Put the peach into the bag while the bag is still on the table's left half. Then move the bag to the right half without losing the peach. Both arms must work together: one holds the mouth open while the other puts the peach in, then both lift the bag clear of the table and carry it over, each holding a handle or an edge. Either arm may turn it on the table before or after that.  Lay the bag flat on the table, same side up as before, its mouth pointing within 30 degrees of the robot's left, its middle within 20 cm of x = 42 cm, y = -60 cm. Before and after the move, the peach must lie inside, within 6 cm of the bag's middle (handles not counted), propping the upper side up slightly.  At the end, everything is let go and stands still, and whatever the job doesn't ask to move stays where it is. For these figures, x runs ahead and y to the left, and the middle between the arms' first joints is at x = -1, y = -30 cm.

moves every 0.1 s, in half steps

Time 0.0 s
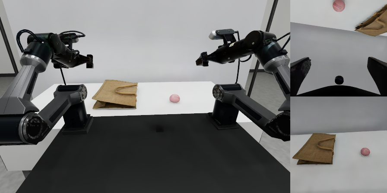C524 R565541423472542586405504468100 L428544421502548588400501502100

R501498514 L504494506496500494500
R501494528498502502500 L505490510493498490500
R501492568496506502500 L515474529481494475495
R501488602494510504500 L524460547474492463495
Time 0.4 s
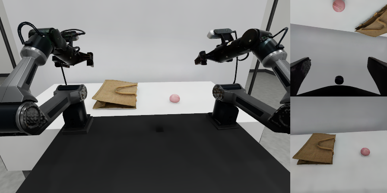C524 R565541429473545585405502468100 L429543424504555584400508499097

R500496626494512504500 L535456568466488450494
R499502636496512502500 L540458582465486446500
R495518636498510500500 L547470596463482448493
R491530634498508498500 L549478605460478450495
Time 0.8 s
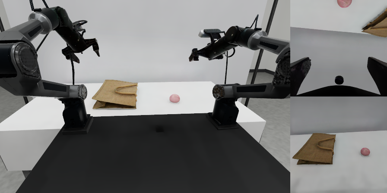C524 R565543450477550584403500474100 L435538436515570570407533486089

R486546627498506498500 L554496613458474452493
R482558621498504496500 L554508619458472456495
R477570609 L562528621458470458492
R475580601500500496500 L566542621456470460494
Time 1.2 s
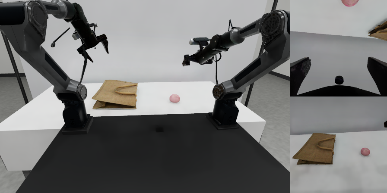C524 R562553467480554582403501476100 L442540453521581554418545465081

R472590589500498496500 L570564620454466464492
R468598579500496496500 L574578618454466468494
R465604562500494498500 L577594608455464472491
R463606550500492498500 L575604600455462474493
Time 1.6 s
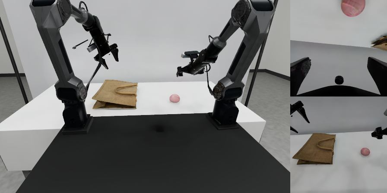C524 R558574480481559579403503475100 L454557473527591531437541435068

R464606534500490500500 L574618586457462478489
R465606524500490502500 L572626576459464482492
R467604510500490504500 L569636562461464486491
R468602500500490504500 L566640551463466488494
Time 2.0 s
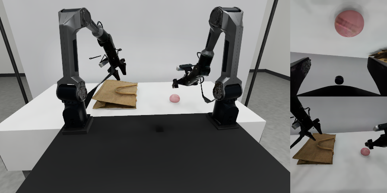C524 R553593483478561576404502471100 L464580485530594514455526415056

R474586495502492504500 L554624535468470490500
R478572491502492504500 L545608524474474493500
R484550493502494504500 L531572516486482495500
R486534493 L523548511492488496500
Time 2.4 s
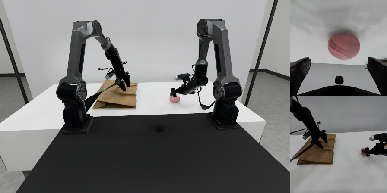C524 R551605482475562575405501468100 L469598488531595504466514407054

R490516496 L516522507498494496500
R492506498 L512508507
R494502498 L510500504
R494502498 L510500502
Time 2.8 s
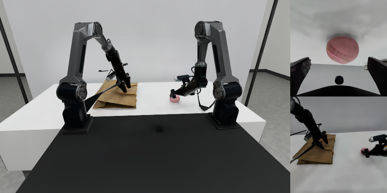C524 R550606482475561575405501467100 L470599488531595504468514406054

R494500498 L508500502
R496500498 L508500502
R496500498 L508500502
L506500502
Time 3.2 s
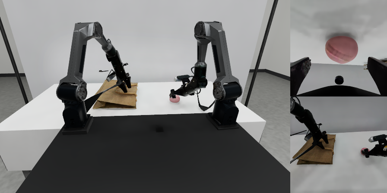C524 R550606482474560575406500467100 L471599488532595504469515406054

hold
hold
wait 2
R496512504 L506512494
R492522510 L515526489
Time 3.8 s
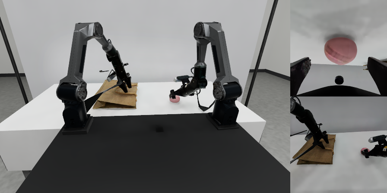C524 R549608482474561575406500466100 L472600489532595505469516406054

R485538525 L523548487
R480546547 L527564483
R484536549 L519556487
R490524540 L510540491
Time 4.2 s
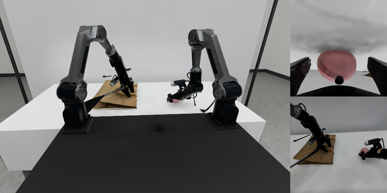C524 R546615486473562574406500465100 L476607488533594506470516406054

R497508526504502500460 L504524492498504502460
R499502520504502500460 L501522488496504502460
R501498516504502500465 L499520486494504502461
R501496514502502500484 L497518484494504502480
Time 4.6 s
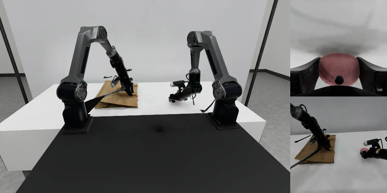C524 R546617487473562574406500465059 L477608489533594507470518406016

R501496512502502500491 L497516484494504502485
R501496512502502500491 L497516484494504504485
R496486510502502500491 L497508484496502508485
R490476505500500500490 L497498486495502514490
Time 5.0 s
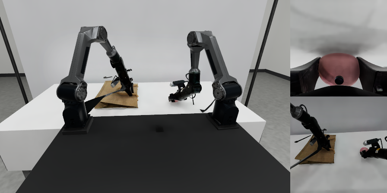C524 R545616488472561574406500465059 L477608489532594507470517406016

R462460490498496500490 L489478477497512528490
R437446481498492500490 L481458471498522538490
R408448467500488500490 L466446460500534544490
R394456459502486500490 L454440458502540546490
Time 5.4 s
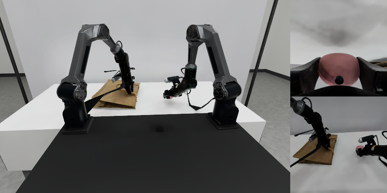C524 R536609486469561573408500460059 L475604486518598505459512409016

R384466454506484502490 L446440461506544544490
R380470458508482504490 L443434469510544541490
R376474462512480507490 L439434475514546539490
R374478464512480507490 L437434477516548537490
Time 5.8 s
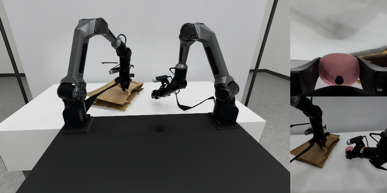C524 R513605477458557571414500449059 L466595479494600507434501425016

R375484468514480509490 L435434483520548535490
R379490472516480509490 L435434487522548535490
R387494482517478511490 L438430495526546535490
R392494491519478513490 L442428501530546536490
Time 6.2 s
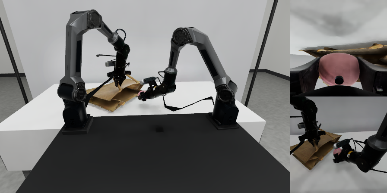C524 R493605472446549569421500439059 L456586476478596520417493444016

R399496521521480517490 L451426510525536525490
R404496547523482519490 L461424516521526517490
R408500572521488517490 L473430521514514509490
R414502586517496515490 L477436519510506504490
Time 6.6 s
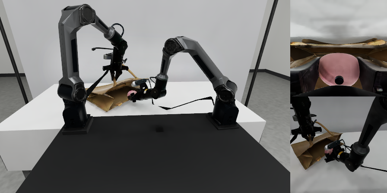C524 R479606478437538568427500432059 L452578478474591531411490456016

R421512590512500509490 L477442519506502502490
R426524586506500502490 L477442519
R428528583 L481452515
R430526583 L486462509
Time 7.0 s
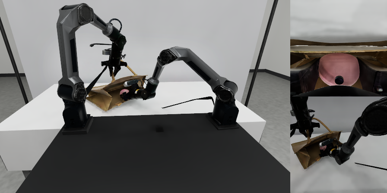C524 R463610494435531569427499432059 L450572480473591532410489457016

R440516571 L490470507
R451508562 L492474506
R470506541 L492476506
R485504527 L492478504
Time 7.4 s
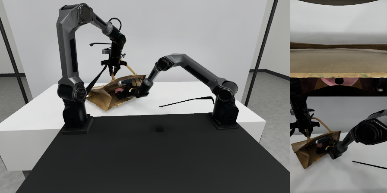C524 R454612502434531569428500431059 L449571480473591532410489457016

R495504516498500496530 L492478504
R499504514500500498530 L492478504
R501502512500502498519 L494482504
R503500510 L496486504
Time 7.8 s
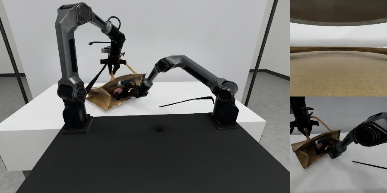C524 R454613503435532569428500431087 L449570480473591533410489457016

R504496508 L498492504
R504498506 L500494504
R504500506 L500496504
R504500506 L500496502
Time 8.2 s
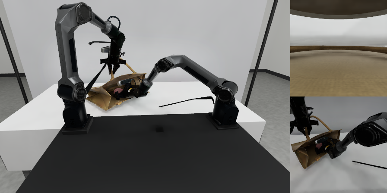C524 R453612503435531569427500431087 L449569480473591533410489457016

R504500506
R504502504
R504502504
R504502502
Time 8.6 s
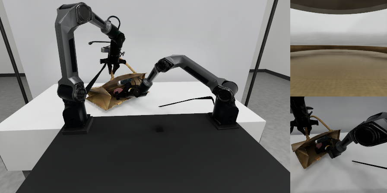C524 R454612504435532569427500431087 L448569480473591533410490457016

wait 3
R513500487
R525500473
R557492437
R581484408
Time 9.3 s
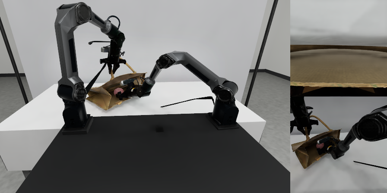C524 R461612500437534570426501433087 L448569480474591533410490457016

R592472386 L500504500
R588462378500496502500 L500506498
R579440398492498496495 L513542487
R572420421485502489495 L523576475
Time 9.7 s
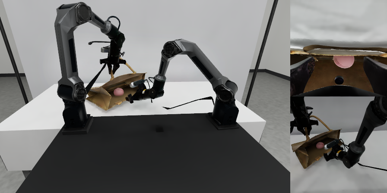C524 R479607482439541568426503433084 L449570480473590534411490456016

R553424473475510487492 L515594475498508500490
R545448512465518480494 L505600478498518500490
R532474532455516480492 L489594487496528502490
R520482537449512481494 L480588491496532502490
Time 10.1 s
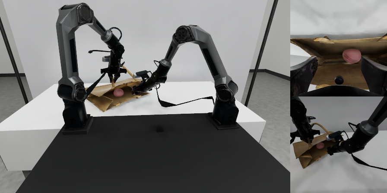C524 R487600483451561562421499439074 L449583477477590538407491465016

R498470532448502491492 L472584497496534502490
R483460523446492497494 L470582499496536502490
R469444514450482506491 L466560504496538502490
R460432506451476512494 L464540508494540502490
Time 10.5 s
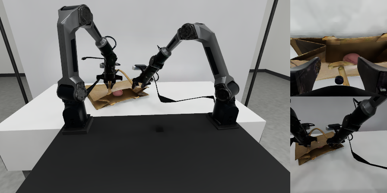C524 R485594488451578539423482439063 L443591479485589542402491484016

R452434502461474518491 L459526510494542502490
R452448500469474518494 L459522510494544502490
R462480498481482511495 L468522502492534502490
R472498497490490505500 L478520499494526502490
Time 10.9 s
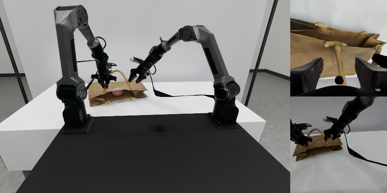C524 R479586489441578519433466434055 L437592483493590544400491504016

R482504497496496502500 L490518492494514500490
R488502499 L499518490494508500490
R490498501 L501518488494504500490
R490496501 L503518488494502500490
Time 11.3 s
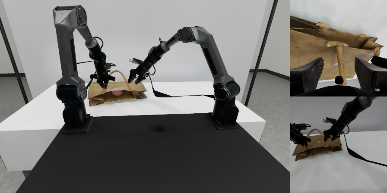C524 R478587488441579517434465433055 L436593483495590543401491508016

R490496501 L503518488
R490496501 L503516488
R492496502 L501516488
R494498500 L500516490
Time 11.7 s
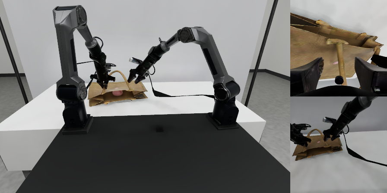C524 R477587489440578518434465433055 L436593483496590543401491508016

R496500500 L500512492
L500510494
L500506494
L500504494
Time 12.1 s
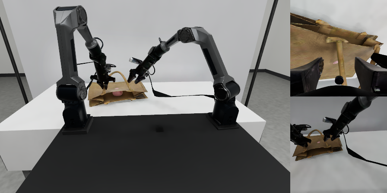C524 R477587489440578518434465434055 L436594483496591542401492508016

L500504496
L500504496
L500504496
L500502496
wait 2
R492510504
R484520505
R470538508
R459550512
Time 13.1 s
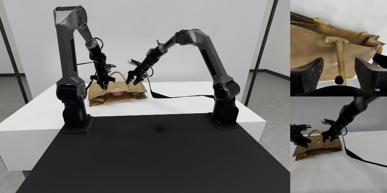C524 R474591490440578518434465434055 L436594482496591542401491509016

R465542510
R476530507
R488514505500500500460
R494506506500500500460
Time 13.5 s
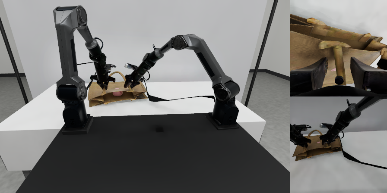C524 R469596491440578517434464434030 L436594482496591542401491509016

R498502504502500500460
R500500502500500500479
R504502502498502500487
R504500504498504502487
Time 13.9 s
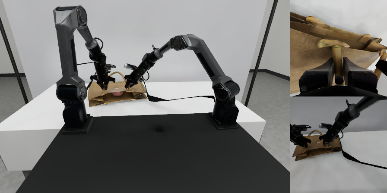C524 R469596490440578517436466432013 L436594482496591542401491509016

R504490506500506502487 L500490504502502500490
R506480508502506502490 L500480508
R507448514506510504490 L501448518510506502490
R509416520512514505490 L503416528516510503490
R511380529518518507490 L504380540522512503490
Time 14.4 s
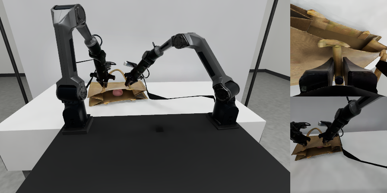C524 R469591491440578521434468432013 L436588484496590544401490511016

R514358535522522507490 L506358548526516505490
R516342535524524507490 L507344550528518503490
R516334535524524509490 L507336552530518503490
R518326533524524509490 L509330551530520501490
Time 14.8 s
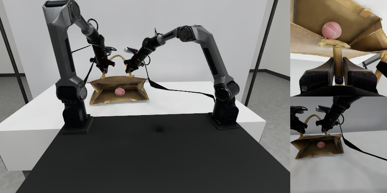C524 R471569496442574536428476435013 L437567491498584554403486519016

R519322529524526509490 L512326549530520501490
R519316525524526507490 L514322547528522499490
R521314523524526507490 L516318545528522499490
R543330512526532505490 L540336542530530497490
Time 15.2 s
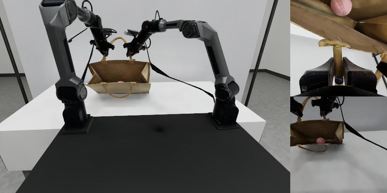C524 R473545500448568551421483442013 L439542499505577564406482529016

R568348499530538505490 L566352537532536496490
R607386491528540505490 L606388533530538496490
R637416491526538503490 L639418531526536493490
R653440494522534503490 L657442530522532493490
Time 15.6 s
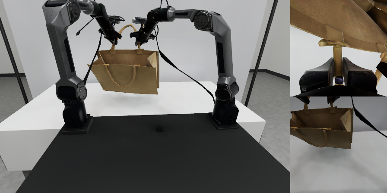C524 R490531498461562568410490458013 L457528504520570569414479546016

R656448496522532503490 L661452530520530493490
R656454496522530503490 L663456528520528493490
R653456494520530503490 L661458526518528491490
R651464489518528503490 L659468522516528491490
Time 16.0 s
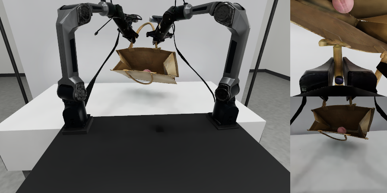C524 R516529496476559577403494475013 L484526508534565568423478560016

R649474485516528503490 L659478518514528493490
R647484479516528503490 L658488512512528493490
R645488475516530503490 L658492510510528493490
R630514472514530505490 L642518507508528494490
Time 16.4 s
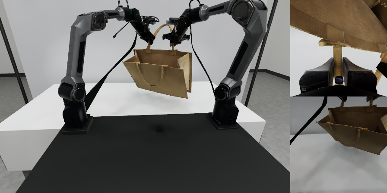C524 R537531493489557582401496489013 L508528509545563564432477570016

R614536472510530504490 L628542506504528494490
R579576478499524512490 L592584509492524504490
R553602487491520520490 L561610513484518509490
R520616491481516529490 L525626511473514519490
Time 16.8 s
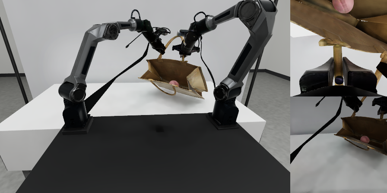C524 R553546487500560580400493506013 L527543508552567553446478581016

R496622492476514535490 L501632510467512526490
R471608487478512533540 L478630507469514526490
R455598476482512531540 L464632502473518523490
R462532462491500518538 L466610504487534511490
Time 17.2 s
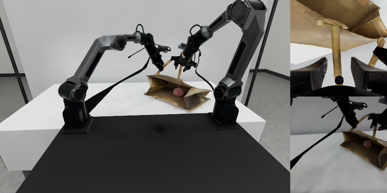C524 R550566484494570571405474518048 L525574506542586530460488591016

R477486445494490504518 L478572509502546496490
R499434442498482496505 L491546512509550486490
R519406441498482492500 L501538512511548483490
R527408445499484490500 L507528510509540484490
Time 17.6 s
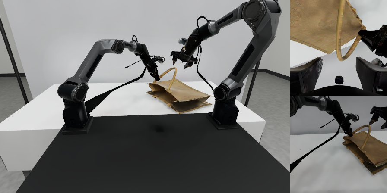C524 R547556476487571570405470512059 L521588505551585515488490599016

R527420449498484492500 L510522508507534486490
R520450461498488492500 L506506508504524490490
R516468469498490492500 L502496506504516492490
R513486481498494492500 L502494506502508494540
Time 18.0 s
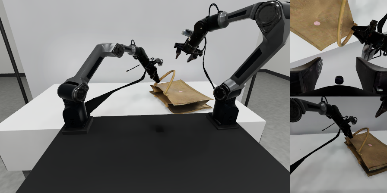C524 R549547470483571568405471507059 L522591505556582509501489599020

R510494491498496492500 L502496508502504496540
R510498495500498492500 L500494510502500498540
R510498497500498494500 L501480516504498496521
R510500497500498494500 L503470518506496494507
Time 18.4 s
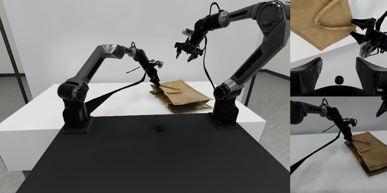C524 R549546469483571568404471507059 L522594504555583506504491599064

R510500497500498494500 L501472518506496494500
R508500498 L501472518506496494500
R506500498 L501474516506496494500
L499478514504496496500
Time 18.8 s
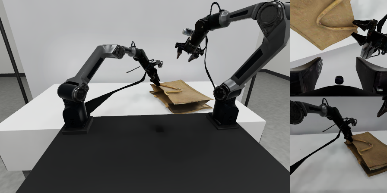C524 R550546469484572568404473506059 L523593504556583506504490599065

L500480510
L500484508
L500490506
L500496504
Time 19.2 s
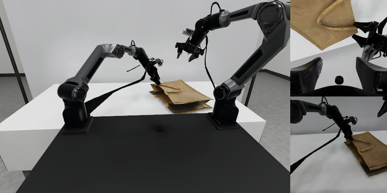C524 R550546469484572568404473506059 L523591505557582508503488599065

hold
hold
L494488500
L488478497
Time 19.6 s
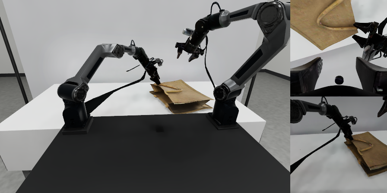C524 R550546469484572568404473506059 L523590506557582509503488599065

L464450492500492500500
L441430485498488500500
L421422470498484500500
L412420460498482500500
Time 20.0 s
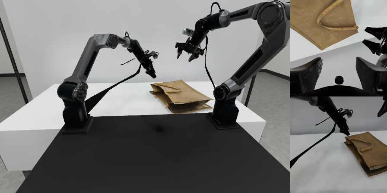C524 R550546469484572568404473506059 L513577503557581513496487599065

L411428445498482500500
L409436437498484502500
L413442434498486502500
L417446436498486502500
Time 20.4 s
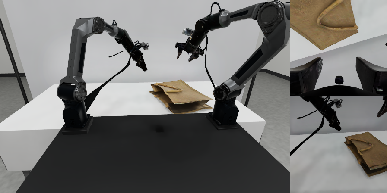C524 R550546469484572568404473506059 L498563493555581518486487598065

L436462451498490502500
L454476464498492502500
L475496479
L487508485
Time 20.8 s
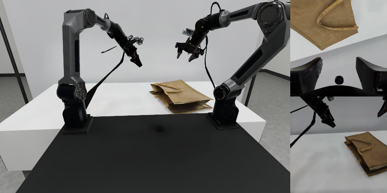C524 R550546469484572568404473506059 L491557489555580522481486597065

L492514492
L494514494
L496512494
L496514494
L496512494
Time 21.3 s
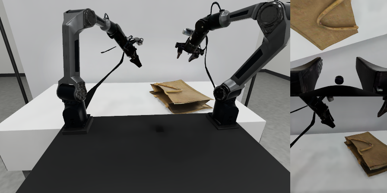C524 R550546469484572568404473506059 L491558488555581521481487597065

L498508496
L498506498
L500502498
hold
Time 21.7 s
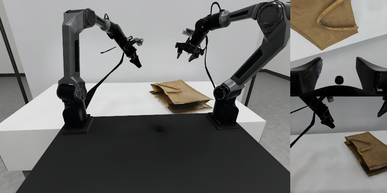C524 R550546469484572568404473506059 L490558488554581521482487597065

hold
hold
hold
hold
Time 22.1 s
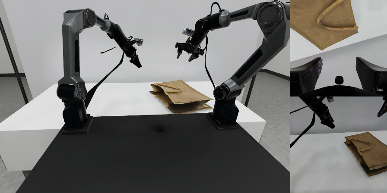C524 R550546469484572568404473506059 L490558488554582521482487598065

hold
hold
hold
hold
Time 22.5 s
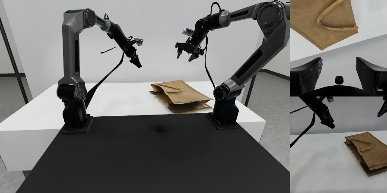C524 R550546469484572568404473506059 L490558488554582521482487598065

hold
hold
hold
hold
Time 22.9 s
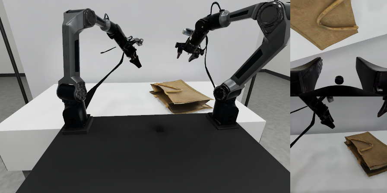C524 R550546469484572568404473506059 L490558488554582521482487598065

done
